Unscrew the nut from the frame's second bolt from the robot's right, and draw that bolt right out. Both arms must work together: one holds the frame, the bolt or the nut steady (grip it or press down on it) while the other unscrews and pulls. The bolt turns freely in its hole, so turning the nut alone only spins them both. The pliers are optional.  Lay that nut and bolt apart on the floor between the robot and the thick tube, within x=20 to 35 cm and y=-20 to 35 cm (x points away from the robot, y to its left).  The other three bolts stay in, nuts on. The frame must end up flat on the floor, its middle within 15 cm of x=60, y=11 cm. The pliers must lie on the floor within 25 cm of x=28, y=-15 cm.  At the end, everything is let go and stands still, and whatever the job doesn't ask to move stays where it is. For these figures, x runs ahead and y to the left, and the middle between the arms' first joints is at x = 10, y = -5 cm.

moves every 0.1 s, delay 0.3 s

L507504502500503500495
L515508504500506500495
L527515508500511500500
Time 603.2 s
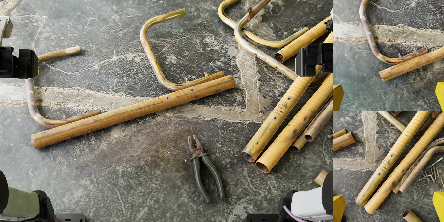C557 R588639371502587550600499498094 L408640373499587549600501500094

L534517510500514500500
L531513509502513500500
L531512510503514500500
L533513511503515500500
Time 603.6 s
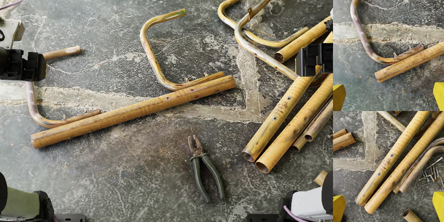C557 R588639371502587550600499498094 L414645374503589546600501492090

L535513511503516500500
L537514513503517500500
L538516514503517499500
L537518514502517499500
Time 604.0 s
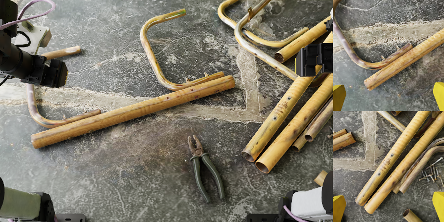C557 R588639371502587550600499498094 L425651376510589544597501477090

L539520514501517499500
L540519515501518499500
L540518514501517498500
L540519514501518498500
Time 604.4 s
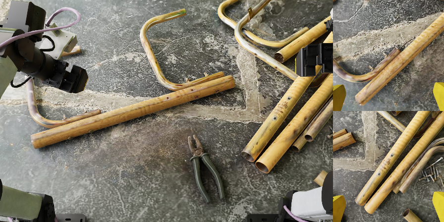C557 R588639371502587550600499498094 L436657379516589543592502461090

L540520513501518498500
L540519512501518498500
L541520512501518498500
L542520512500519498500
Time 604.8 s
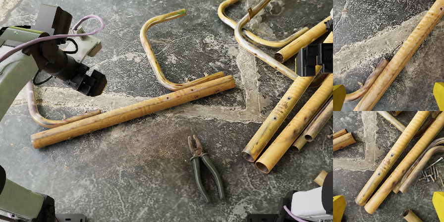C557 R588639371502587550600499498094 L447663383523589539584502446090

L540519511500518498500
L541519511500519498500
L543515512501519497500
L543511513503519496500
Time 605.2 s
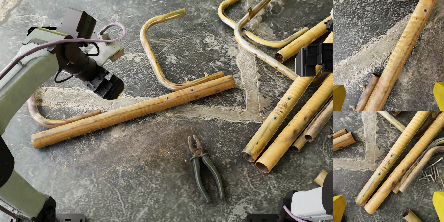C557 R588639371502587550600499498094 L459671386529590533574501432090

L544510515503519496500
L544510514502519496500
L543510514502519496500
L542515512501519496500
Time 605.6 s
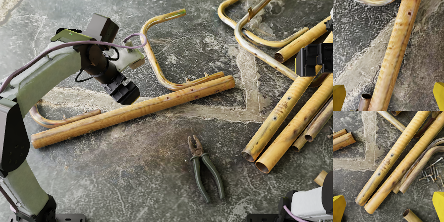C557 R588639371502587550600499498094 L470679389533591525561500421090

L538518509501518497500
L533516508501515497500
L525516505501511497500
L518514503501508496500
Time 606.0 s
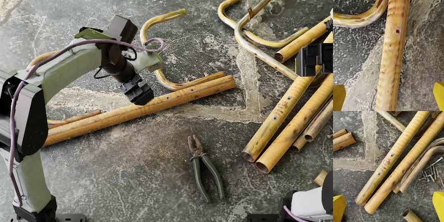C557 R588639371502587550600499498094 L482686393538591519547499411090

L514513503501506496500
L512514501500505497500
L509517498498504498500
L508515495497504498500
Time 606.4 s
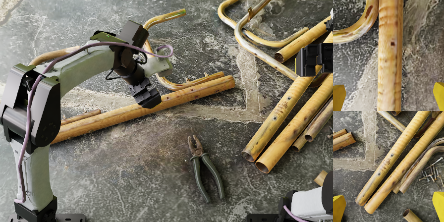C557 R588639371502587550600499498094 L487691395540590517538500408090

L506513495498503498500
L506513495498503498500
L506514495498503498500
L506513495498503498500
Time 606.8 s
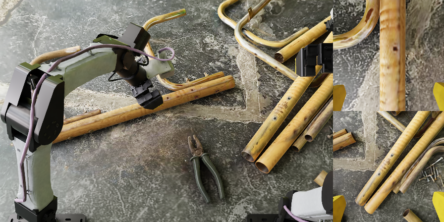C557 R588639371502587550600499498094 L489695396541590517537501407090

L506513495497503498500
L505511495497503499500
L505509495497503499500
L505507494497503499500
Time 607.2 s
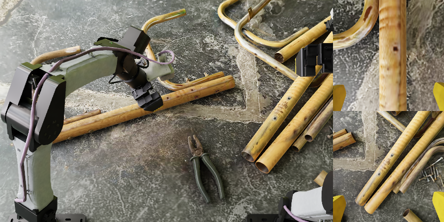C557 R588639371502587550600499498094 L489697396542589518536501407090

L505506494497502499500
L505506494497502499500
L505506494497502499500
L505506494497502499500
L504506494497502499500
L503506495497502499500
L502504496
L501503497
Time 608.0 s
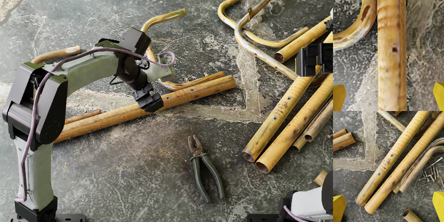C557 R588639371502587550600499498094 L489698396542589517536501407090

L501502497
L501502497
L501502498
L501502498
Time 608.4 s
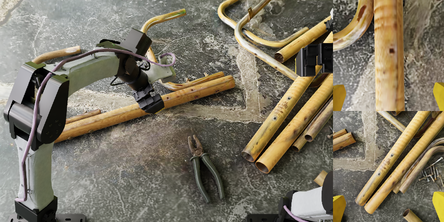C557 R588639371502587550600499498094 L490699395542589516535500406090

L500502498
hold
hold
hold
L500505499
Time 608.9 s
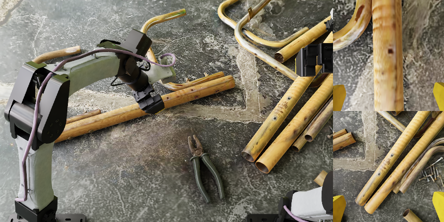C557 R588639371502587550600499498094 L490699395543589515535499406090

L500510499
L500519499
L500526500
L501528501
L502526503
L503518505503500498500
L503512505503500498500
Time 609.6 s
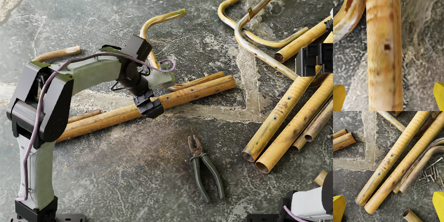C557 R588639371502587550600499498094 L489705394542590513534497406090

L503505505503500498500
L503501505
L502500504502500499460
L501500502501500499460
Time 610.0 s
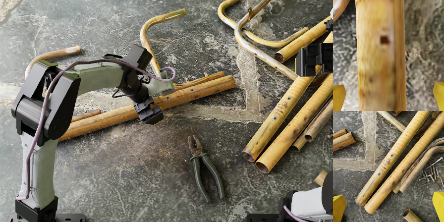C557 R588639371502587550600499498094 L489712393542590513534497406090

L501501501501500500460
L500501501500500500468
L501501497499501499476
L501501497499501499476
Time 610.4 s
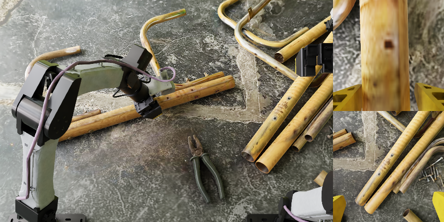C557 R588639371502587550600499498094 L490712395543589515535499406048

L501501498499501499476
L501496498
L501490498
L501480497
L501469497
L497463497499503499490
L494457497500505499490
L489457497501508497490
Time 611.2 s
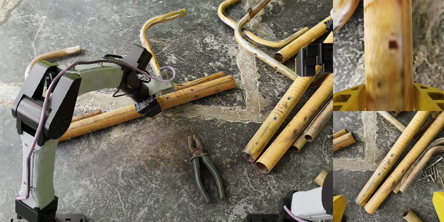C557 R588639371502587550600499498094 L490712395542589515535500406045

L486457497502510495490
L482456497504513494490
L478456496504515493490
L476456495505516493490
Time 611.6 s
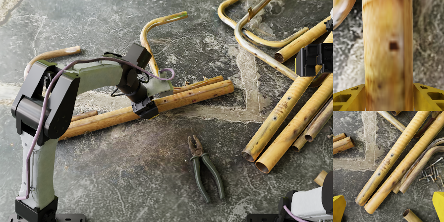C557 R588639371502587550600499498094 L487712392539592510530497405045

L477457494506517493490
L478457494507518492490
L480456494507519492490
L481456494508519491490
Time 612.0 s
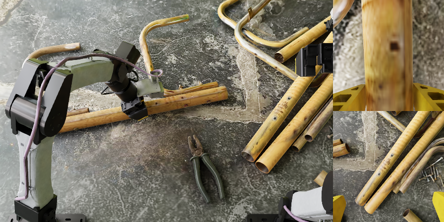C557 R588639371502587550600499498094 L479712391539592502521493402045

L482456495508520491490
L484456495509520490490
L485456495509520490490
L490460496510518490490
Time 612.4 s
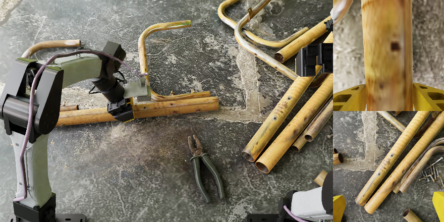C557 R588639371502587550600499498094 L470712388539592495509490401044

L494463498510515490490
L501470500511509490490
L504477503511504490490
L507484504511501491490
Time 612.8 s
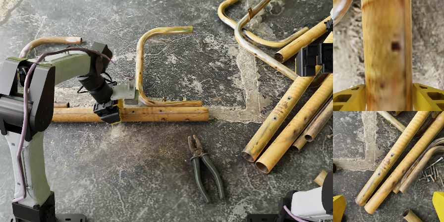C557 R588639371502587550600499498094 L462711385538592488498488401044

L507491507510498491490
L507494507508497492490
L507497506506496493490
L506497506505497494536
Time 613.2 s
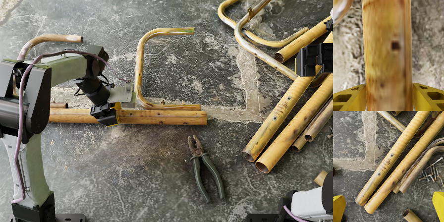C557 R588639371502587550600499498094 L461712384540591491496491400044

L506497506504497494536
L504496506503497495528
L502493504501498497500
L501494501500498498500
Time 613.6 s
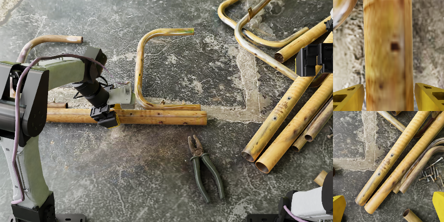C557 R588639371502587550600499498094 L462712384543590495497496400065

L500494500
L500494500
L500479500
L500464500
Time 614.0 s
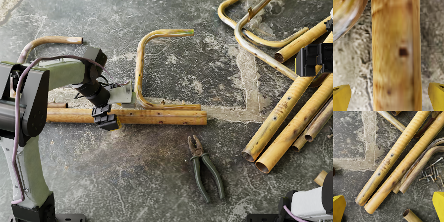C557 R588639371502587550600499498094 L463712386545589498498499400079

L500450500
L500438501501498498500
L499449499501498498500
L498465495
L498482493498498499500
L498487494498498499500
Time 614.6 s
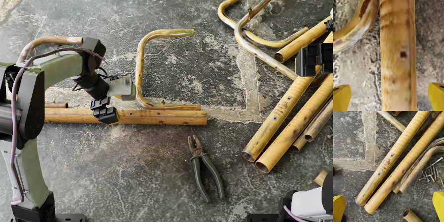C557 R588639371502587550600499498094 L463703387545589499498500400079

L499487497
L499487497
L499487498
L499487498
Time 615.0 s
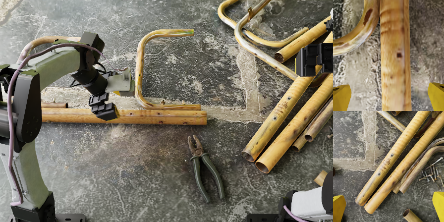C557 R588639371502587550600499498094 L463699387546589498498499400079

L499487498
L499487498
L499487498
L499487498
L500488500
L500491501
L500495502
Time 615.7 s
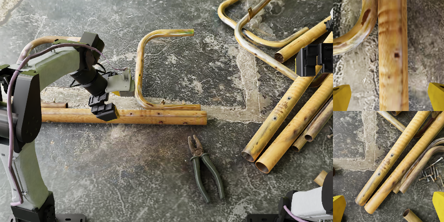C557 R588639371502587550600499498094 L463699386546589497498498400079

L500496503
L500496503
L500496503
L500496503
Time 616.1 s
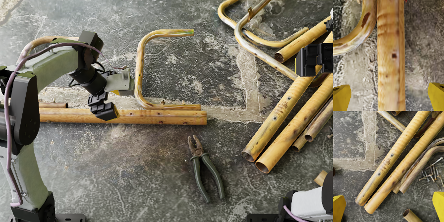C557 R588639371502587550600499498094 L463697385546589497499498400079

L500496503
L500496503
L500497503
L500497502
L499498502
L499498501
R492504502499500500460 L501498500501497500460
R485508505498500501460 L502499498503494500460
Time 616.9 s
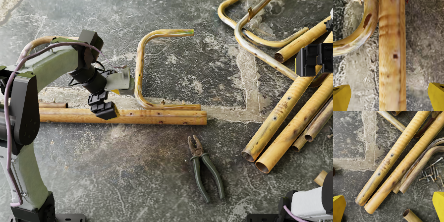C557 R588639371502587550600499498094 L463696386546589498499498400079

R473514509497501501460 L504499496505490500466
R467518511496502502473 L504502494507487500487
R468518512496504502482 L506505496507487501493
R470518513497505502495 L506506499508485502500
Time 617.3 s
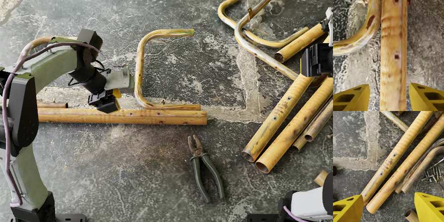C557 R585640371501587549600499499050 L463695386547588501503500400037

R469519514497506501500 L506507502509484502500
R467519514497506501500 L504507501509483502500
R466520515497506501500 L504505502510482502500
R466520515497506502500 L504504504511481502500
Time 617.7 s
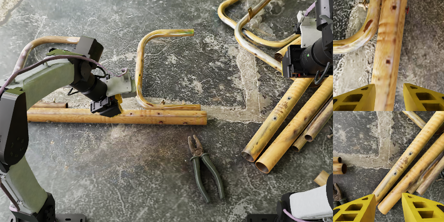C557 R573646374498590544600501502028 L465694381548587510514504401028

R466520514497506502500 L504504505511481502500
R466520514496506501500 L504504505511481501500
R465520514496506501500 L503504506511480501500
R465519514497506501500 L502503506511480501500
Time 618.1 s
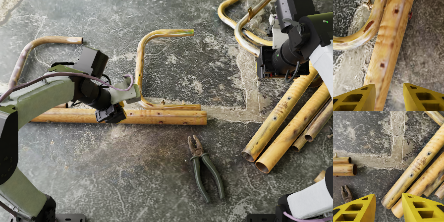C557 R560652378497592540600502501028 L468695378545587522528510405028

R464515515498505502500 L502502506512479501500
R463511516500505502500 L502501506512479501500
R463510517500505502500 L502501506512479501500
R463512517499505502500 L501500506513479501500
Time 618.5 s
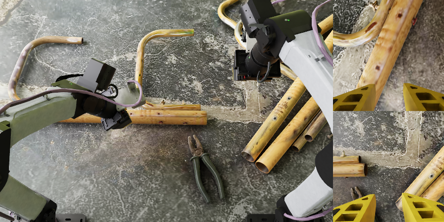C557 R548661382497594533600503499028 L470695376540585535542516411028

R463513516498505502500 L500500506513478501500
R463514515498504502500 L499500505513478500500
R462514514498504502500 L499499506513478500500
R461514514498503502500 L499498506514478500500
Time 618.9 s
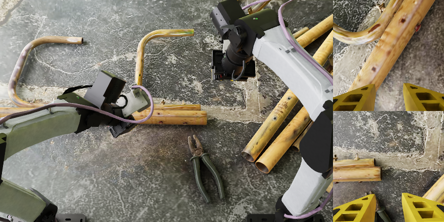C557 R536666386496595530600505498028 L472696374534582546555523419028

R461514514497503502500 L499497505514478500500
R460516513497503502500 L498498504514477500500
R460517511496503502500 L497499504513477500500
R461518508495503502500 L496501504513477500500
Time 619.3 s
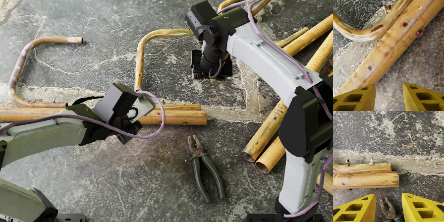C557 R523672391495596527600506496028 L475696372526578557566529430028

R462519506494502501500 L495503503513476501500
R463521505493502501500 L495504502513476501500
R466521503492502501500 L496502502513477501500
R471527500490502500500 L497499502515475501500
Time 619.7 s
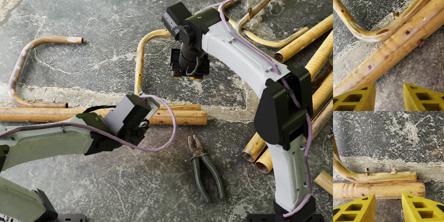C557 R510678397493596525599509494028 L477694370517573567576533444028

R477533498487501500500 L499496501516473501500
R487532494487501499500 L503498501516473502500
R495530491487500498500 L503502502516474503500
R501518488490500498500 L506511507514479505500
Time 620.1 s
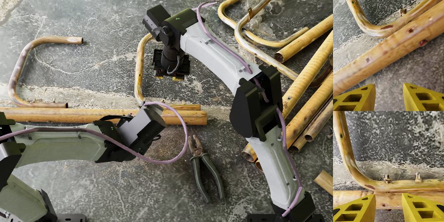C557 R498685401490597521599512493028 L479696368505567574584537461028

R502507491494500499500 L508516509512485506500
R503502493496500499500 L505514509510490507500
R503502494497501499500 L505511510510493506500
R503501494497501498500 L506508511509495505500
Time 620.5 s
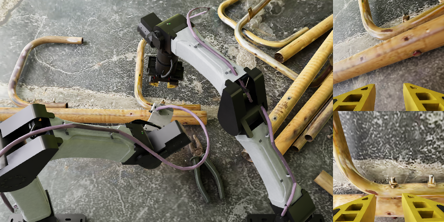C557 R495693401490599512599511492028 L485698367490561578590540481028

R503502494497500498500 L507509512508497506500
R504501495497501498500 L506509511508498506500
R504501495498501498500 L504507510508498505500
R503501495 L502504509508498505500
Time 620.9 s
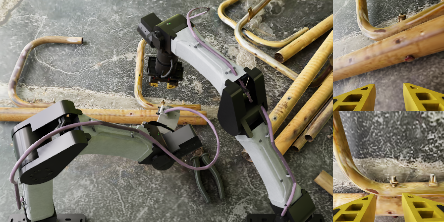C557 R495693400489599511599511492028 L488702369484559579590542486028

R503502495498501498500 L502503510507498505500
R504502496498501498500 L502504510507498505500
R504502496 L502505511507498505500
R504502496 L501507510507498506500
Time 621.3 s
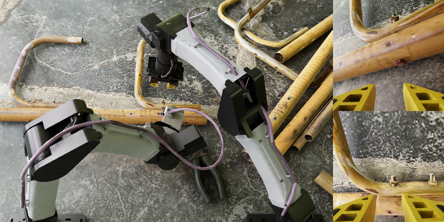C557 R495693400490599511599511492028 L491705371484559579590542487028

R504502496 L500505509507499506500
R504502495 L498503508507499506500
R504502496 L496502507507499505500
R503502496 L495502506507498505500
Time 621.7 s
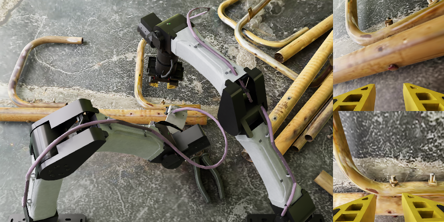C557 R495693400490599511599511492028 L493706372484559579590542487028

R503501496 L494502506506498506500
R503501496 L494502506506498506500
R503501497 L494502506506498506500
R503501497 L494502506506498506500
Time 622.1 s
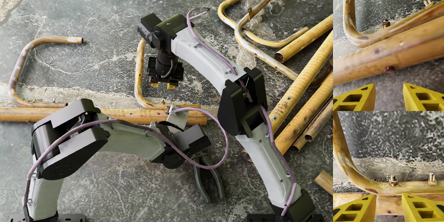C557 R495693400490599511599511492028 L494706372485558580590542487028

R503501497 L494502506506498506500
R502501497 L494502506506498506500
R503501497 L494502506506498506500
R503501497 L494502505506498506500
R502501497 L495500504505499504500
R502501497 L497497503504499502500
R502501497 L498496502503499501500
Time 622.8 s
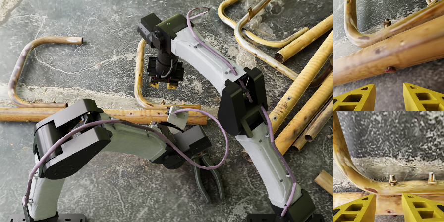C557 R495693400490599511599511492028 L493707373483557581589544488028

R502501497 L498498502
R502501497 L498498501
R502501498 L498498501
R502501498 L498498501
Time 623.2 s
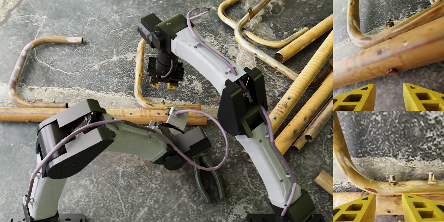C557 R495693400490599510599511492028 L493707373481555582588546489028

R502501498 L498499501
R502501498 L498498501
R502501498 L498499501
R502501498
R501501498
R501501498
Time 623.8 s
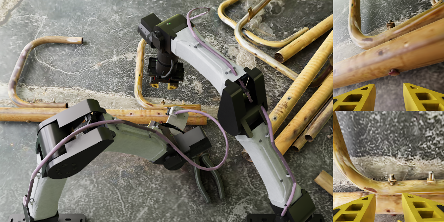C557 R496693400490599510599511491028 L493706373481554582588547490028

R501506497497499499500 L499502504
R501512497496499499500 L500504506500500499500
R500523495493498500500 L501506508
R498532495491498500500 L502506509
R498532495491498500500 L502506506500500498500
R497532496492497500500 L503506504
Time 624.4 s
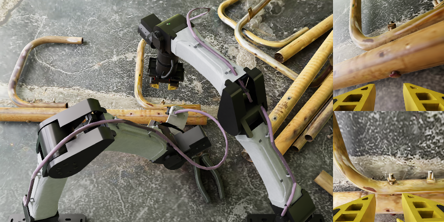C557 R496694399491599509599510491028 L492707375480553582588547491028

R497526497493497501500 L504506504
R498522498494497501500 L503506504
R499521499494498501500 L503505504498500498500
R500519500495498501500 L503504503
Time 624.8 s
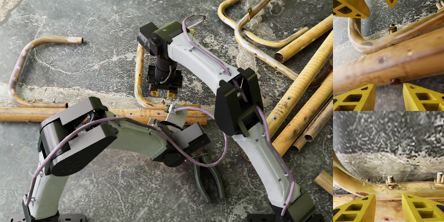C557 R495701397491600501599509491028 L492708377480553583588546492028

R500513501497498502500 L504503502
R499510501497498502500 L503504500
R499511501497498502500 L503504500
R499513500497498501500 L504504500
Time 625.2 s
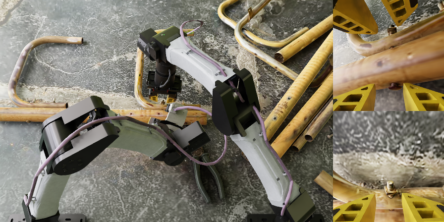C557 R495707396491600496599508491028 L492708378480553583588546492028

R500514500497498501500 L503504500
R500511501497498501500 L503504500
R501510500497498500500 L504504500
R501509500498498500500 L503504500
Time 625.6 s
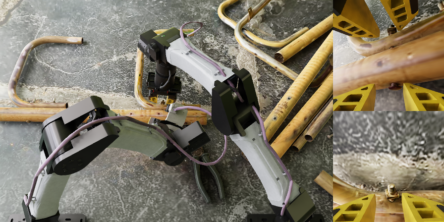C557 R494708396490599494599509492028 L492708378480553583588546492028

R502507499 L503504500
R502506499498498500500 L504504500
R502506499498498500500 L503504500
R502506499498498500500 L503504500
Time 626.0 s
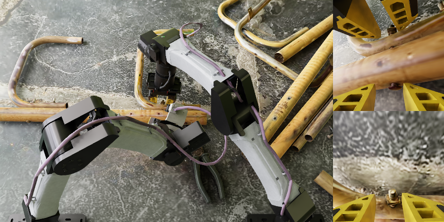C557 R494709396490599494599510492028 L492708378480553583588546492028

R502506499498498500500 L504504500
R501506499 L503504500
R501506499 L503504500
R502505499 L503504500
R501504498 L503504500
R501504498 L503504500
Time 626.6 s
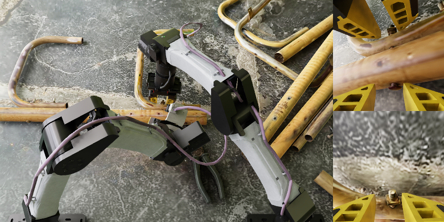C557 R494710396490599494599510493028 L492708378480553583588546492028

R501504498 L503504500
R501504498 L503503500
R501504498 L502503501
R501504498 L502502501
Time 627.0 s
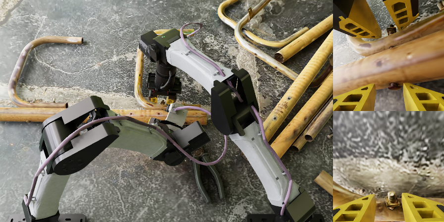C557 R494710397490599494599510493028 L492709378480553582589546492028

R501504498
R501504498
R501504498
R501504498
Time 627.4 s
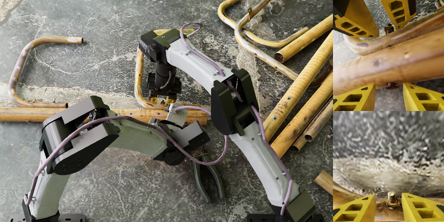C557 R494710397490599494599510494028 L493709378481554582589545491028

R501503498
R501503498
R501503498
R501503498
R501503498
R501503498498500499472 L501501501500500499472
R501502498498500499472 L501501501500500499472
R499501498499500500487 L499500501501500500489
R499501498500500500487 L499500501501500500489
R499500498500500500487 L499500501501500500489
hold
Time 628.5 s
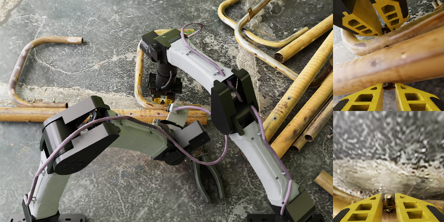C557 R495711397490599492599510493013 L493709378482555582589544490012

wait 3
R500500499 L502500502501500494490
R500500500 L506501503501500489490
R500500500500500502490 L507501503500500483490
R500500500500500503490 L508500503499499477490
R499500500500500504490 L509500503498499474490
R498500499500500504490 L509499503498499472490
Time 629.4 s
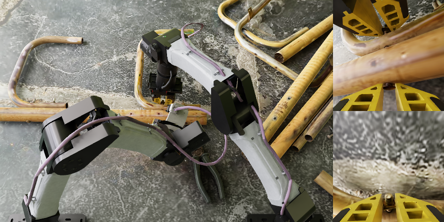C557 R495711397489599492599510493013 L493709378483554582590543490012

R498500499500500504490 L509499503498499472490
R498500499501500504490 L509499503497499471490
R498500499501500504490 L509499503497499471490
R498500499500500504490 L509498503497499471490
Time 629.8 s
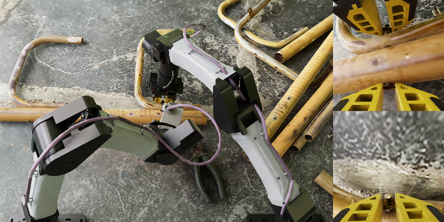C557 R495711397486599492599513493013 L493709378491557582595528491012

R499501499500500504490 L509497503497500471490
R499501499500500504490 L509497503497500471490
R499501499500500504490 L509496503497500471490
R499501499500501504490 L509495502496500471490
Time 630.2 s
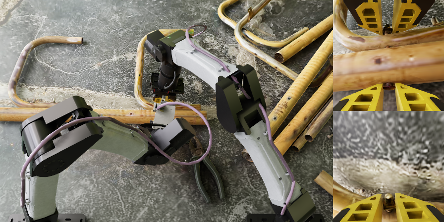C557 R495710397482598493598517493013 L493709378502558581599509492012

R499501499500501504490 L509495502496500471490
R499501499499501504490 L509494502496501471490
R499501498499501504490 L509494502496501471490
R499501498499502505490 L509493502496501471490
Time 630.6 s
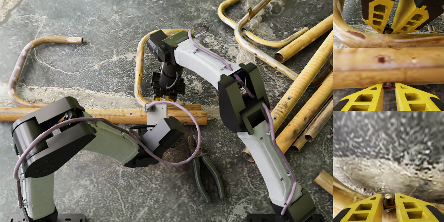C557 R495710397478597494598521494013 L494709378512557581599488493012

R499501499499502505490 L509492502496501471490
R499502498498502505490 L509491502496501471490
R499502498498502505490 L508492501496501472490
R499502498498502505490 L507493501496501473490
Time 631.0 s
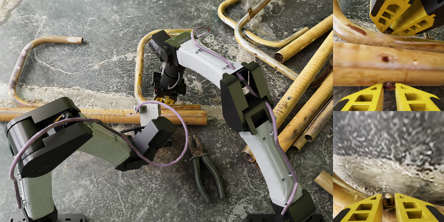C557 R494710397475597494597525495013 L494709378523555581595469494012

R499501498499502504490 L504496500496501479490
R499501497499502502490 L501500500497500485490
R500500500500502504490 L501500499498501491490
R500499502500502506490 L501500500499500494490
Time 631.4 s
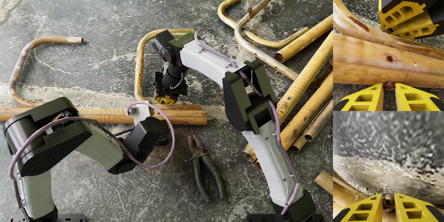C557 R495710397470595494595530494013 L494709378534551579586449496012

R501500506500502508490 L501500500499501496490
R499500508500501509490 L501500500499501497490
R499500512501501509490
R498499514502500509490
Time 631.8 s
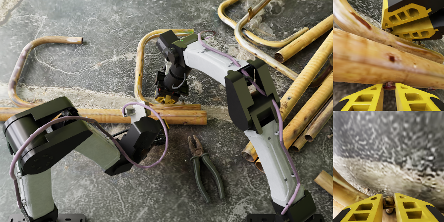C557 R495711398465593494593535493013 L494709378538549578582442497012

R498498513503500507490
R499499516503500507490
R499499516503500507490
R499499516503500508490
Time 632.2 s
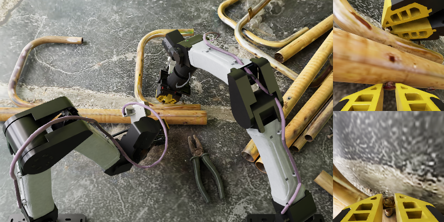C557 R495711399457590492590542491013 L494709378538549578581442497012

R498497515504500507490
R499496516504500506490
R497495515504500506490
R495495513503499506490
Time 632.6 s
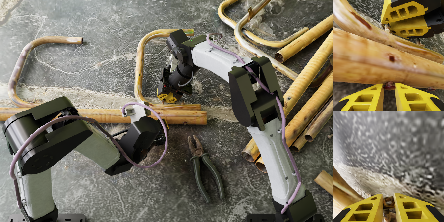C557 R495712402452588492588547490012 L494709378538549578581442497012

R494493512504499506490
R494490512504499505490
R493487512505499505490
R493488511505499504490
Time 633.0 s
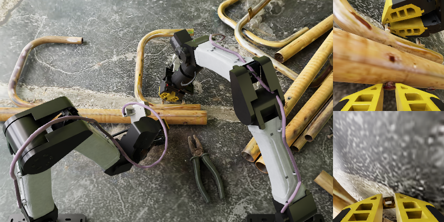C557 R496714403450586492587549489012 L494709378538549578581442497012

R494488510505499504490
R494488510505499504490
R494488510505500504490
R494488510505500504490
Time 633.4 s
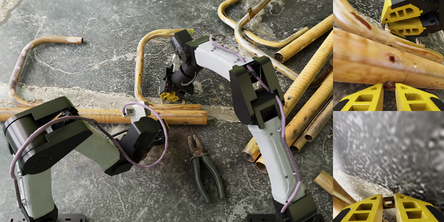C557 R496714404449586492586550489012 L494709378538549578581442497012

R494489510504500504490
R495489509504500503490
R495489509504500503490
R495489509504500503490
R495489509504500503490
R495489509504500503490
R495489509504500503490
R495489509504500503490
R496491507503500503490
R498494504
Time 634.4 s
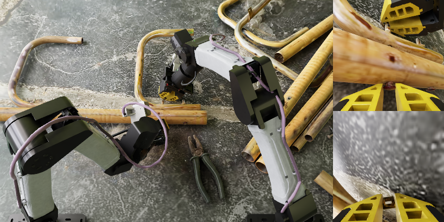C557 R496714404449586492586550490012 L494709378538549578581442497012

R499496502
R499496502
R499497502
R499497502
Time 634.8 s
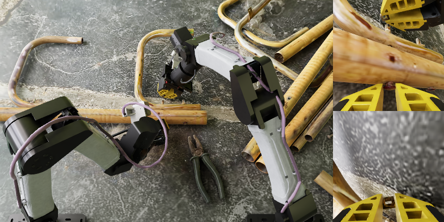C557 R495712406447585494585552491012 L494709378538549578581442497012

R499497503
R500497502
R500497502
R501490500501500499490
R502482498501500497490
R505472490501499492490
R509464482500499487490
R516466469500499482490
R518466458500499478490
R515470462501499482490
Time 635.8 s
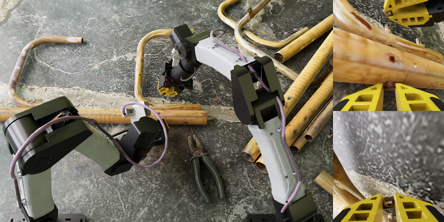C557 R496710406450586494586550490012 L494709378538549578581442497012

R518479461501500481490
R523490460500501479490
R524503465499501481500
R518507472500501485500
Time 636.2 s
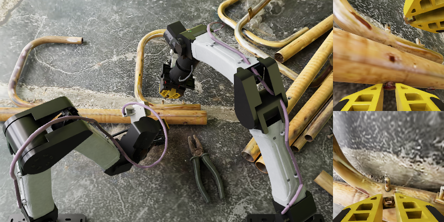C557 R498702397464593493593536493006 L494709378538549578581442497012

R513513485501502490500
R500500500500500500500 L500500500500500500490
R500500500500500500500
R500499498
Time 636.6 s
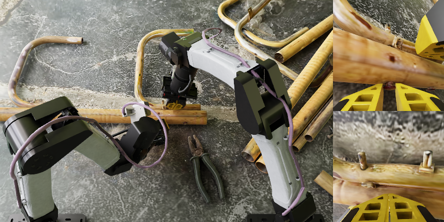C557 R503705388479597491598521494000 L494709378538549578581442497012

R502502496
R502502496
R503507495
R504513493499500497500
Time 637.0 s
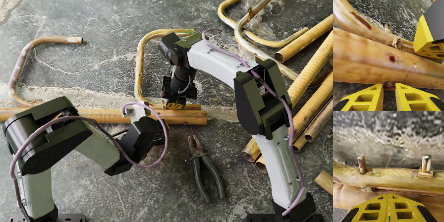C557 R502706389478597492597521494000 L494709378538549578581442497012

R507522491499500495500
R508527489499501494500
R511530485498501493500
R511536484497501492500
R511535484496501491500 L500501497500500499490
R512535484495501490500 L501501493499501498490
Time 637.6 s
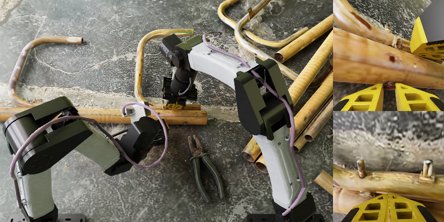C557 R502707389477597495597523494000 L494709378538549578581442497012

R512535483494501490500 L500501489
R512535483494501489500 L500501485
R512535483493501489500 L499501480
R512535483493501489500 L497500477
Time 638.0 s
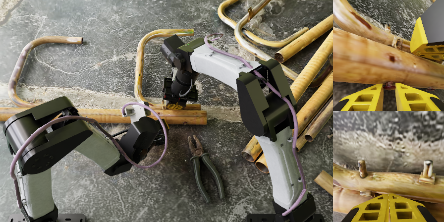C557 R502707389475597497597525494000 L494709378538549578581441497012

R512535483494501489500 L497500472499500503490
R512535483494501490500 L497500472499500506490
R512535483494501489500 L495500469499500511490
R512535483493501489500 L495499465499501515490
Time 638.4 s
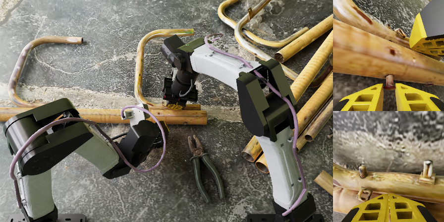C557 R502707389475597497597525494000 L494709375539548579580440497012

R512528483493501489500 L494499459499501518490
R511522483493501489500 L493499457500501520490
R511507484493501489500 L493498457500501520490
R511495484494501489500 L492497460500500520490
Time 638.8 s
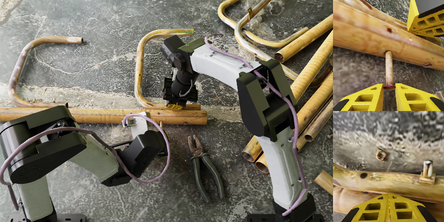C557 R502707389475597497597525494000 L493709367534551579586449496012

R511494484494500490500 L492497471500500515490
R508486485497500490525 L492497483500500509490
R503481490501500491525 L490495494501497505490
R501483493503500492517 L492492499501497502490
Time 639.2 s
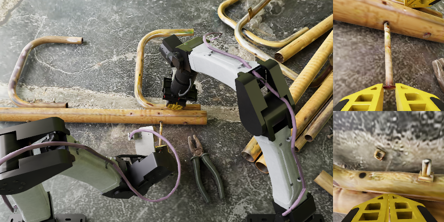C557 R503706389478597495597522494000 L493709355526556579594466493012

R496489496508500490500 L495490499502497501490
R495494499512501488500 L497489499
R495495500512501489500 L499488499502498499490
R494495504513501490500 L499488500502498499490
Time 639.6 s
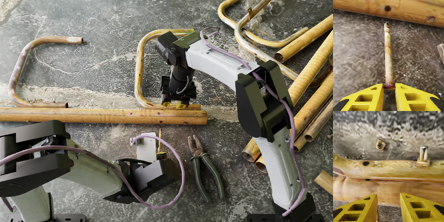C557 R502702387483598496598517495024 L492711352523559577596472493012

R496495508513502492500 L499488500502499499490
R496496510514502492500 L499488499502499498490
R495497509514502492500 L499488499502499498490
R496497507511502494500 L499488499502499498490
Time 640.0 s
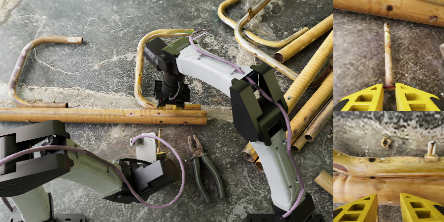C557 R500703386492600504600508499024 L492711352522559577596473493012

R496498506511502494500 L499488499502499498490
R496499507511502493500 L499489499502499498490
R498499506509502494500 L499489499502499499490
R499500504507502495500 L499489499502499499490
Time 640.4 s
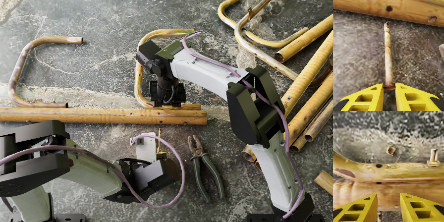C557 R498702388497599513600503500024 L492711352522559577596473493012

R501499504505502496500 L499489499502499499490
R502499504504502497500 L499489499502499499490
R501499503504502497500 L499489499502499498490
R501499502504502498500 L499490500502498499490
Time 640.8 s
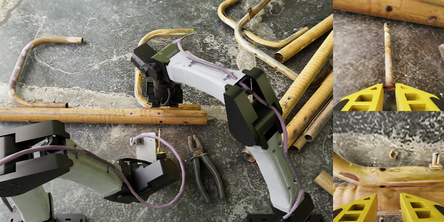C557 R497703388500598519600500500024 L492711352522559577596473493012

R501499502503502498500 L499493500
R501499501503502498500 L498497500
R502499501503502497500 L499497499
R502499501503502497500 L499497499
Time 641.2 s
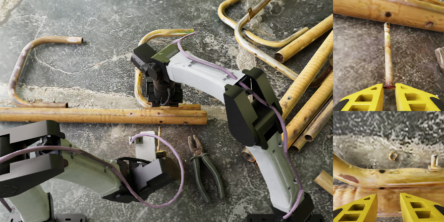C557 R497703389500598520600500500024 L492709352522558578596471494012

R502499501503502497500 L500497499
R501499500503502497500 L500497499
R501499500503502497500 L500497499
R501499500502501498500 L500497499
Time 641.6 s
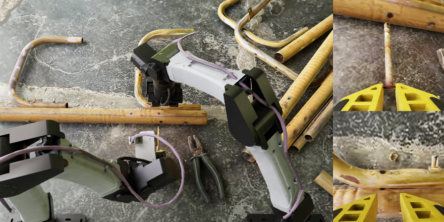C557 R497703389500598520600500500024 L491709353521558578596472495012

L500497499
L501497499
L501497499
L501497499
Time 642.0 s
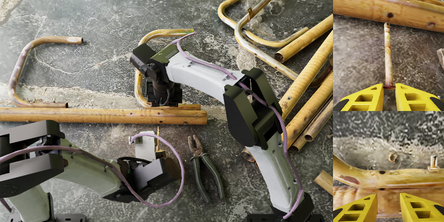C557 R497702389501598521600499499024 L491709353521558578596472495012

L501497499
L501498499
L501497499
L501497499
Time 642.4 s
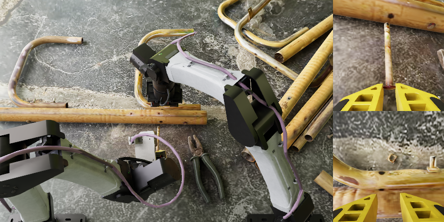C557 R497702389501598521600499499024 L491709353521558579596472495012

L501497499
L501498499
L501498499
L501498500
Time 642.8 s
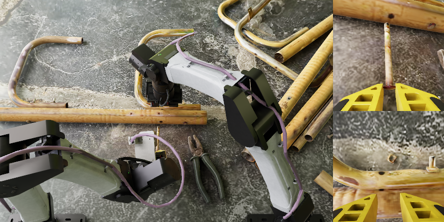C557 R497702389502597522600498499024 L491709352521558579596472495012

hold
R501502504497501500500
R502504509494501500500
R504508518488501500500
R507513523483501500500
R513519520480501500500
R516523510479500499500
R514518495481499498500
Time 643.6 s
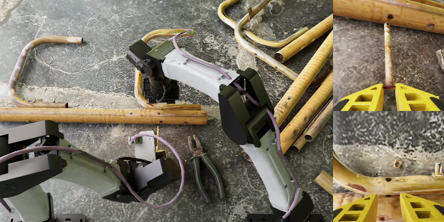C557 R494703394502598519600499498024 L491708352521558579596472495012

R509516487484497499500
R507514484487497499500
R506514486489497500500
R504513491491498500500
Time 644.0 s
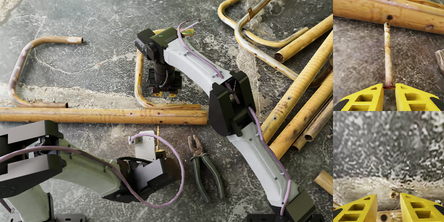C557 R497709402502600506600499494024 L491708353521558579596472495012

R503515492492498501500
R503514493493498501500
R503512493493499501500
R502510495494499501500
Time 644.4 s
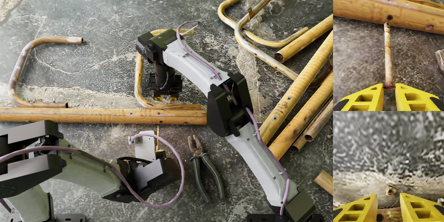C557 R498712399503600499600497495024 L491708353521558579596472495012

R502511496494499501500
R503511495494499501500
R504508495494499501500
R504507494495499501500
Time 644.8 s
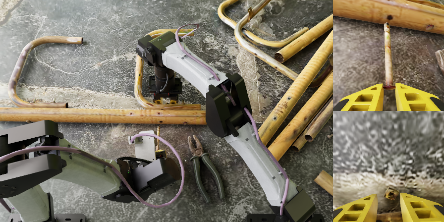C557 R498714398503600496600497496024 L491708352521558579596472495012

R504507494495499501500
R504507494495499501500
R504506493495498500500
R504506493495498500500
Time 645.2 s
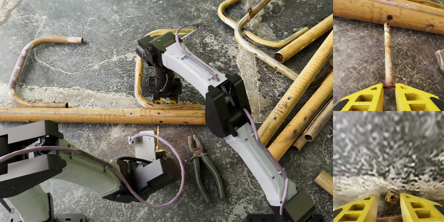C557 R498715399502600496600498495024 L491708352521558579596472495012

R504506494495498500500
R505506494495499500500
R505506494495499500500
R504506494495498500500
R504506494495498500500
R504506494495498500500
R504506494495498500500
R504506494495498500500
R504506494495498500500
R504506494495499500500
R504505494496500499500
R504505494496500499500
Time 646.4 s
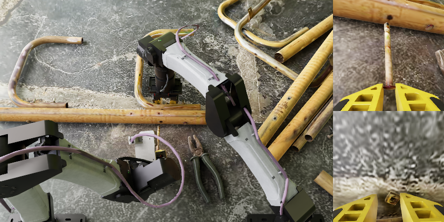C557 R498715399502600496600498496024 L491708352521558579596472495012

R504505494497501498500
R504505495497501498500
R505505495497501498500
R504505495497501498500
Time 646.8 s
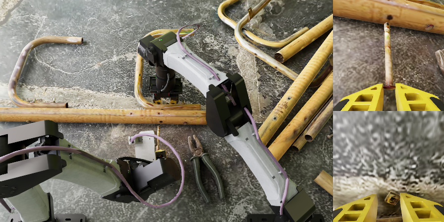C557 R498715399500600495600499497024 L491708352521558579596472495012

R504501495498501498500
R504496496
R506496496
R508496496498501498500
R507499496
R506502496497501498500
R503502496
R503505497
R502505497
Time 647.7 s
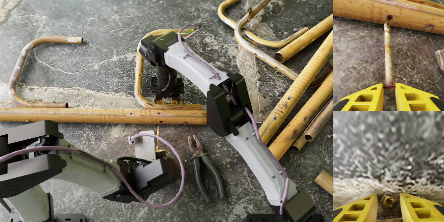C557 R499716398501600493600499497024 L491708352521558579596472495012

R503505497
R503505497
R502505497
R502505497
R502505497
R502505497
R502505497
R503505497
R502505497
R502505497
R502505497
R503505497
R502505497
R502505497
R502504496
R502504497
R503505497
R503505497
R502505497
R502505497
R502505497
R502505497
R502505497
R502505497
R503505497
R503505497498500499476
R502505497498500499476
R503505497498501498485
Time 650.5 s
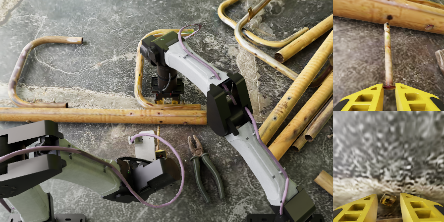C557 R499716398501600493600499497024 L491708352521558579596472495012

R503504497498501498485
R503504497498501498485
R503505497
R503504497
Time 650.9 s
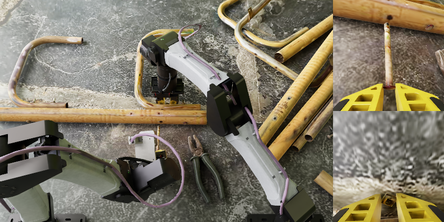C557 R499716398500600492600500497016 L491708352521558579596472495012

R503504497
R503504497
R503504497
R503504497
R503504497
R503504497
R503504497
R503504497
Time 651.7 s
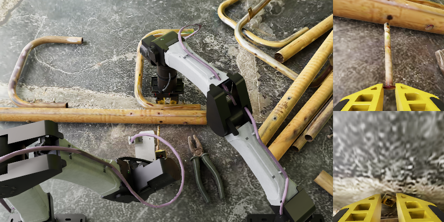C557 R499716398500600492600500497016 L491708352521558579596472495012

R503504497
R503504497
R503504497
R503504497
R503499498500501498490
R503494498501501498490
R503483498504501498490
R503471498507500498490
R504458497509501498490
R502445495511500499490
R498440493511500500490
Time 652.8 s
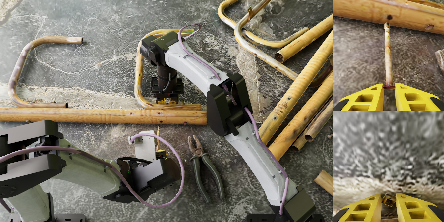C557 R499716398501600492600499497016 L491708352521558579596472495012

R495440493511500502490
R493451496509501503490
R495462498507501503490
R495470504508501503490
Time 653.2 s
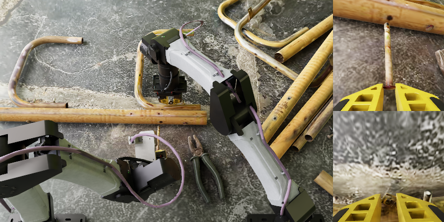C557 R501709397505600496600495497016 L491708352521558579596472495012

R494471507509501504490
R493471509510501505490
R492471510510501505490
R492471510510501505490
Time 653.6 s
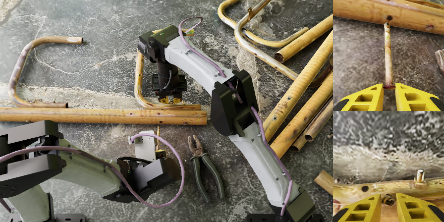C557 R502705393507600494600493498016 L491708352521558579596472495012

R492471510510501505490
R492471510510501505490
R492472510510501505490
R492473509510501505490
R493474508509501505490
R493475508509501505490
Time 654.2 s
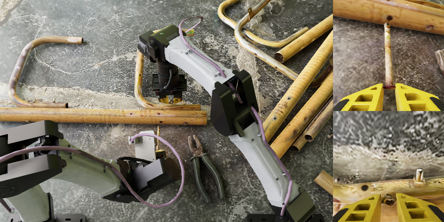C557 R502705394507600495600493498016 L491708352521558579596472495012

R493477508508501505490
R493479508508501504490
R493480507508501504490
R493480508508501504490
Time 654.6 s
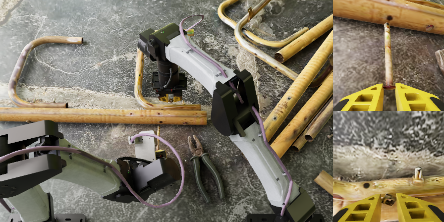C557 R502703394506600496600494498016 L491708352521558579596472495012

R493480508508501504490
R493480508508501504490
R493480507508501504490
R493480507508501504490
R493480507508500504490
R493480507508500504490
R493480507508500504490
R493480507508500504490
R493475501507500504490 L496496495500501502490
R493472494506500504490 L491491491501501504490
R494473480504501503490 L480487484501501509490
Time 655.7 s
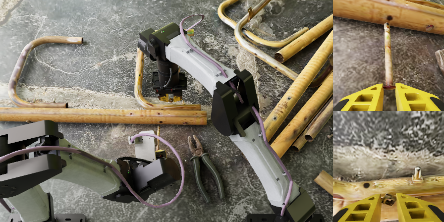C557 R502703394506600497600494497016 L491708352521558579596472495012

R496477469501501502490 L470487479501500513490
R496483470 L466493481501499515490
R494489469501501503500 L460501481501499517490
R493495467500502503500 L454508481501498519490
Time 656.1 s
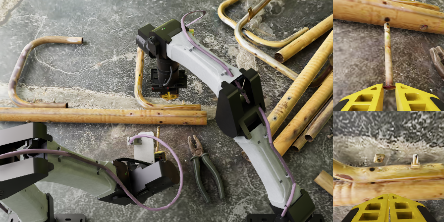C557 R501696390504600500600496498000 L490704349522557579596474492012

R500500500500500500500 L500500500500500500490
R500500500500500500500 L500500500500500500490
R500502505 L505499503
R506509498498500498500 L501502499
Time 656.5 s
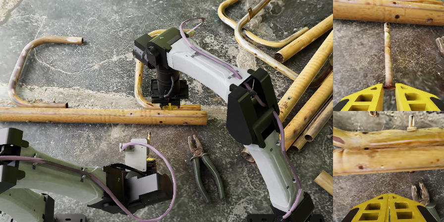C557 R501692378506600499600494499000 L484701343518559579598483490012

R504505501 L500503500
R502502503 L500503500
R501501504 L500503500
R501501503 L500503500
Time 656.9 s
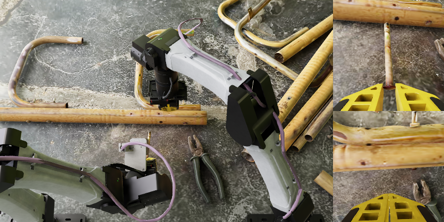C557 R500692378506600499600494499000 L484701343518558579598481491012

R501500504 L500503500
R501500504 L500503500
R501504510501502501529 L492505496500500505490
R500508517502504501529 L484508492500500508490
R499515529503508501519 L471513486500500512490
R498522540504511501500 L460517483500499516490
R498526539504511501500 L458517486501497516490
R500532539503512500500 L459517490502496514490
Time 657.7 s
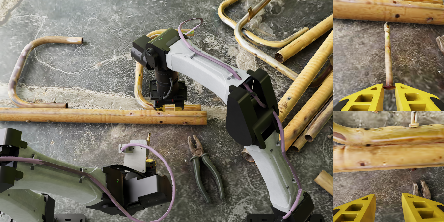C557 R500692379505600499600495498028 L483701342518559579598484490012

R499532540504512500500 L463518493503496512490
R497528540504511501500 L466518495503497511490
R499532536502511501500 L471521498503498509490
R501534529500510500500 L477519500503498506490
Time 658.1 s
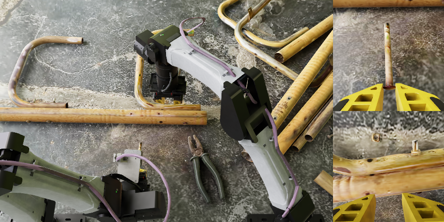C557 R500697389504600502599496488028 L476706337512561578599494490012

R502531522498509500500 L483517501503498504490
R504531513496506500500 L488512501503499502490
R505529505494505500500 L490509501
R505528502493504500500 L490507501
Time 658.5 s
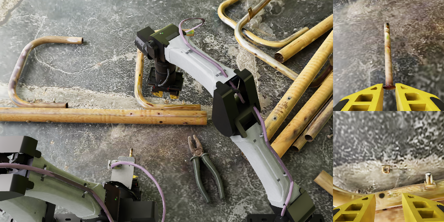C557 R498704399502600506598499479028 L470712335506562578600501491012

R504527501493503500500 L489506502502499502490
R503527500493502500500 L490504502502499502490
R504524499493502501500 L489503502502499503490
R504522500493502501500 L489503502502499503490
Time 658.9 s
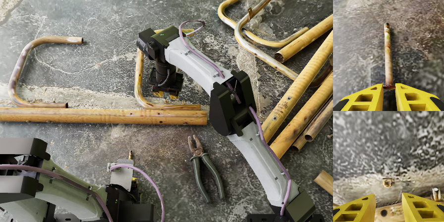C557 R498709401502600504597499476028 L470714335507562578600500491012

R504521500494502501500 L488503502502499504490
R504523500494501500500 L488503502502499504490
R504523499494501500500 L488503502502499504490
R504522499494501500500 L487503502502499504490
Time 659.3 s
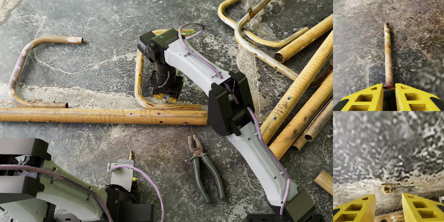C557 R498712401501600500597499475028 L470714335508562578600499491012

R504519499495501500500 L488503502502499504490
R504515500496501500500 L489502502502499503490
R504513501496501500500 L490502502502499503490
R504513501496501500500 L490502502502499503490
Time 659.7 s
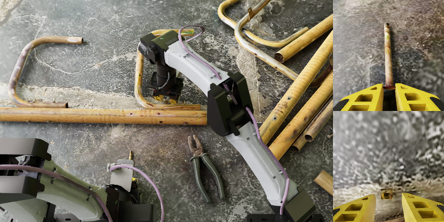C557 R499714400501600498597499475028 L470715335507561579600499491012

R504513501497501500500 L491502501502499503490
R505515499496501499500 L491502501502499503490
R505516499496501499500 L491502501502499503490
R505514500496501500500 L491502501501500503490
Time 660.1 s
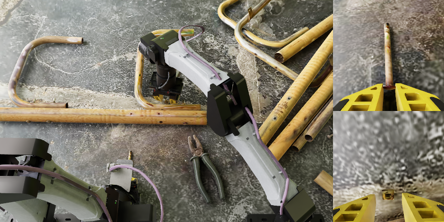C557 R498714401500600498597499475028 L469715335507561579600500491012

R505514500496501500500 L491502501501500503490
R505514500496501500500 L491502501501500503490
R505514500497501499500 L492502500501500503490
R505514500497501499500 L492502500501500503490
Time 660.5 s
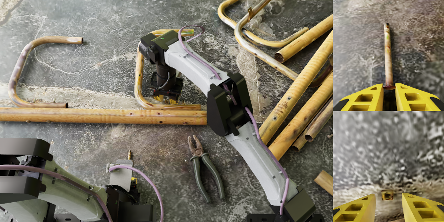C557 R498714401500600497597499474028 L469715336507560579600499492012

R504514499497500499500 L492502500501500503490
R503514499497500499500 L492502500501500503490
R503514499497500499500 L492502500501500503490
R503513499 L492502501501500503490
R503513499 L492502501500500503490
R503513499 L492502500500500503490
R503513499 L493502500
R503513499 L493502500
R503513499 L493502500
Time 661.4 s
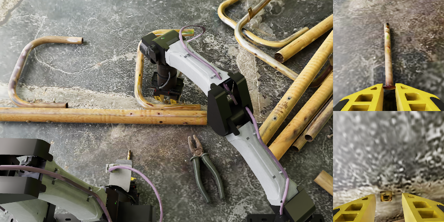C557 R499715401500600497597499474028 L469715336507560580600500492012

R503513499 L493502500
R503513499497500499500 L493502500
R503513499497500499500 L493502500
R503513499 L494502500
R503513499 L495502500
R503512499 L496502499
R503510500 L496502499
R502509500 L496502499
R502509500 L496502499
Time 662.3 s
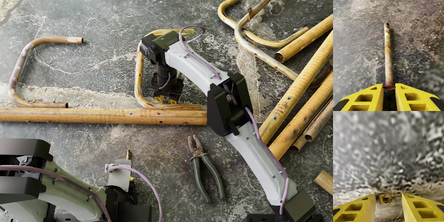C557 R499715401500600496597499474028 L468715336506559580600501492012

R501510500 L496502499499500502521
R500511501 L496502499499500502521
R500511501498500500472 L496502499499500502517
R501511500498500500472 L499502499
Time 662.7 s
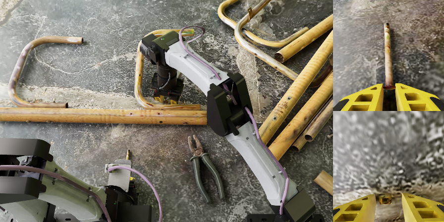C557 R499716401500600496597499474028 L468715336506559580600501492013

R503511498498500499489 L499502498
R503511498498500499489 L499502498
R503511498498500499489 L499502499
R503511498 L499502499
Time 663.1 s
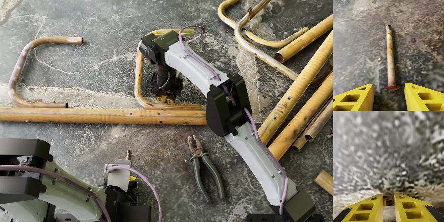C557 R498716401500600496597499474011 L467714336505559581600502492031

R503511498 L499502498
R503511498 L499502498
R503511498 L499502499
R503511498 L499502499
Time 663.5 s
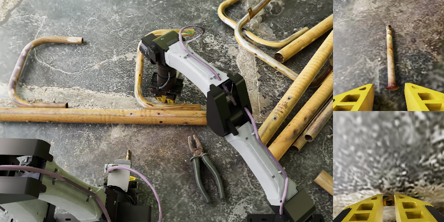C557 R498716401500600496597499474011 L467714336505559581600502492031

R503511498 L499502498
R503511498 L499502498
R503511498 L499502498
R503511498 L499502499
R503511498 L499502499
R503511498 L499502499
R503511498 L499502498
R503511498 L499502498
R503511498 L499502499
R503511498 L499502499
R503511498 L499502499
R503511498 L499502498
R503511498 L499502499
R503511498 L499502499
R503511498 L499502499
R503511498 L499502498
R503511498 L499502498
R503511498 L499502499
R503511498 L499502499
R503511498 L499502499
R503505499499500498490 L499496498
R503499499501500498490 L499491498
R503485499505500497490 L496479499
R503472499509500496490 L496467501
R504457495510500496490 L490456504
R499444494512500498490 L482451506
R494439482510500500490 L472452507
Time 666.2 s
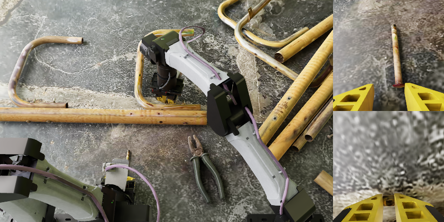C557 R499716401501600496596498474012 L465712335504561579600504492031

R496444470506501500490 L466455508502500503500
R499461458 L472465507502500504500
R500474455500502500490 L479474506502500505500
R499483462500502501490 L488481505501500505500
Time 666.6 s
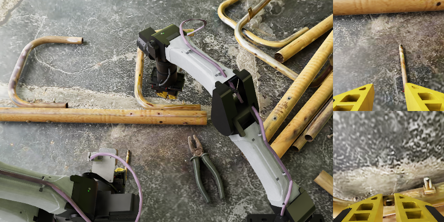C557 R499703397503600504597498475012 L460699336508561579600498492031

R495489466501502503490 L495486504
R492492465501502505490 L501489503
R492494464500502505490 L504490502
R489498464501502506490 L506490502502500497500
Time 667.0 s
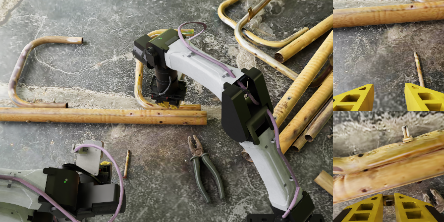C557 R501697383507600500597493475012 L453693338505561579600503492031

R489503465501502507490 L507489502502500496500
R491506466501502506490 L508489502502500495500
R489511468501502506490 L508489503502500495500
R488513471501502507490 L508489503502500495500
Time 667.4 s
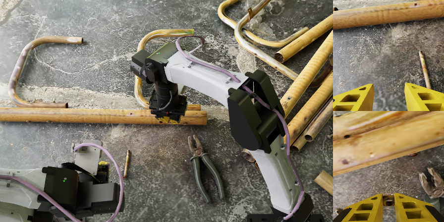C557 R501699370507600497597492475012 L451693338503562579599506492031

R488511477502502507490 L508489503502500495500
R489512484502502507490 L508490502502500495500
R488511491503502507490 L508490503502500495500
R489510494503502506490 L508490503502499495500
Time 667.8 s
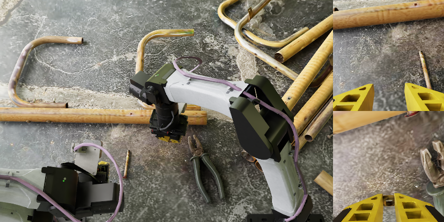C557 R501705358507600493597491475012 L451692338503562579599506491031

R490509496503502505490 L508490503502499495500
R490507497503501505490 L508490503502499495500
R492507498502501504490 L508490503502499495500
R494507498502501504490 L508490503502499495500
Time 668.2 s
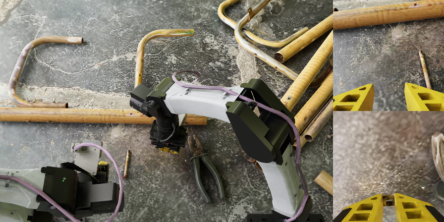C557 R501711354505600493596493474012 L451692338503562579599506491031

R494506498502501503490 L508490503502499495500
R495507497 L508490503502499495500
R494507497 L507491502502499496500
R495508497 L505494502502500497500
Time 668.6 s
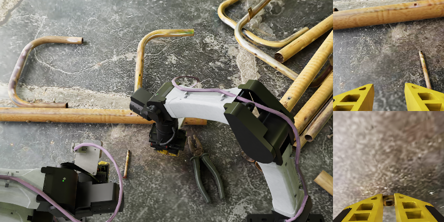C557 R500714354503600495596495474012 L451692338503562579599506491031

R496506497 L503496502
R497504497 L502497502
R497504497 L502497502
R497504497 L502498502
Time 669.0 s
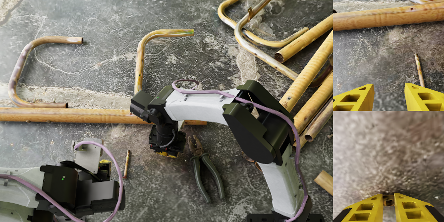C557 R499715354502600496596497473012 L453691338505561579600504491031

R497504497 L502498502
R497504497 L502498502
R497504497 L501498502
R497504497 L501498502
R497504497 L501498501
R497504497 L501498501
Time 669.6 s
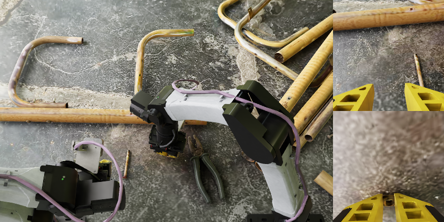C557 R499716354502600496596497473012 L453690338505561579600503491031

R497504497 L500498501
R497504497 L500498501
R497504497 L500498501
R497504497 L500498501
R497504497 L500498501
R497504497 L500498501
R497504497 L500498501
R497504497 L500498502
R497504497 L500499501
R497504497
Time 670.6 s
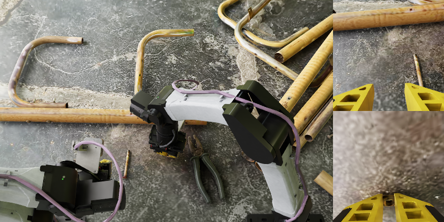C557 R499716354502600496596497473012 L453690338505561579600503491031

R497504497
R497504497
R497504497500499501521
R497504497500499501521
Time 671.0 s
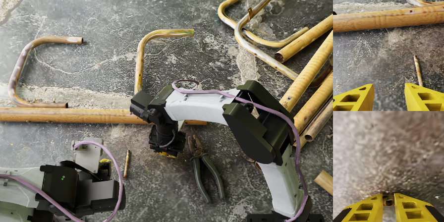C557 R499716354502600496596497473012 L453690338505560580600503491031

R497504497500499501517
R496505498
R496505498
R496505498
R496499498
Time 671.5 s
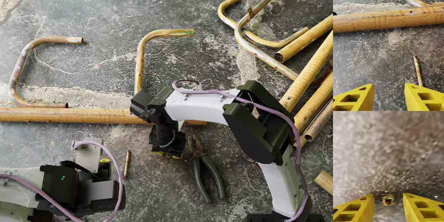C557 R499715353502600495596496473031 L453690338505560580600503492031

R496494498
R499482498
R502470498
R510456498
R517443500
R524438501
R529441501
R529453500
R526464499
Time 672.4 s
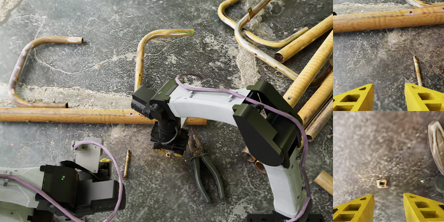C557 R501707352502600495596497473031 L453690338505560580600502492031

R517475498
R510482499
R506485500
R504485502
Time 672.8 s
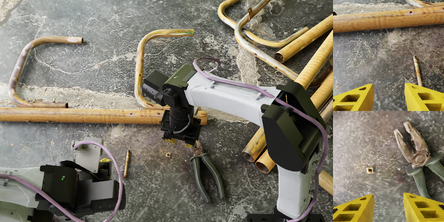C557 R508696353501600495596498473031 L453690338505560580600502492031

R503485502
R503485503
R503485503
R502485503
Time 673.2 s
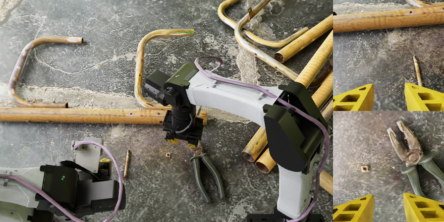C557 R509695352503600494596496473031 L453690338505560580600502492031

R502485503
R502485503
R503485503
R503486503
R503487502
R503489502
R502490501
R502490502
R502490502
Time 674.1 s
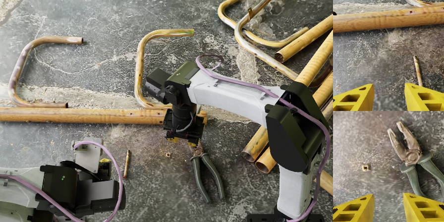C557 R509694352502600495596496474031 L453690338505560580600503492031

R502490502
R502490502
R502490502
R501491502
R501494501
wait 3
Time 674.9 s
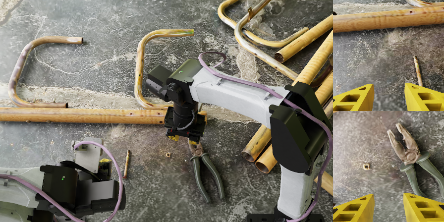C557 R510692353501600496596498474031 L453690338505560580600503492031

hold
hold
hold
hold
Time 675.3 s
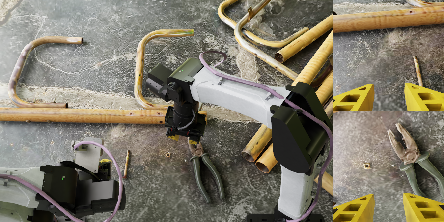C557 R510691353501600496597498474031 L453690338505560580600503492031

hold
hold
hold
hold
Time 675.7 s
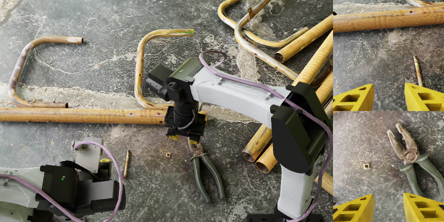C557 R510691353501600496596498474031 L453690338505560580600503492031

hold
hold
hold
hold
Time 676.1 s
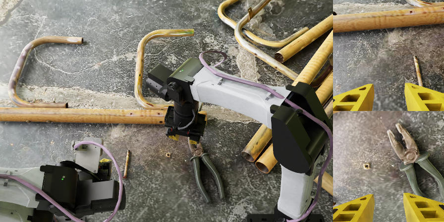C557 R510691353501600496596498474031 L453690338505560580600503492031

done
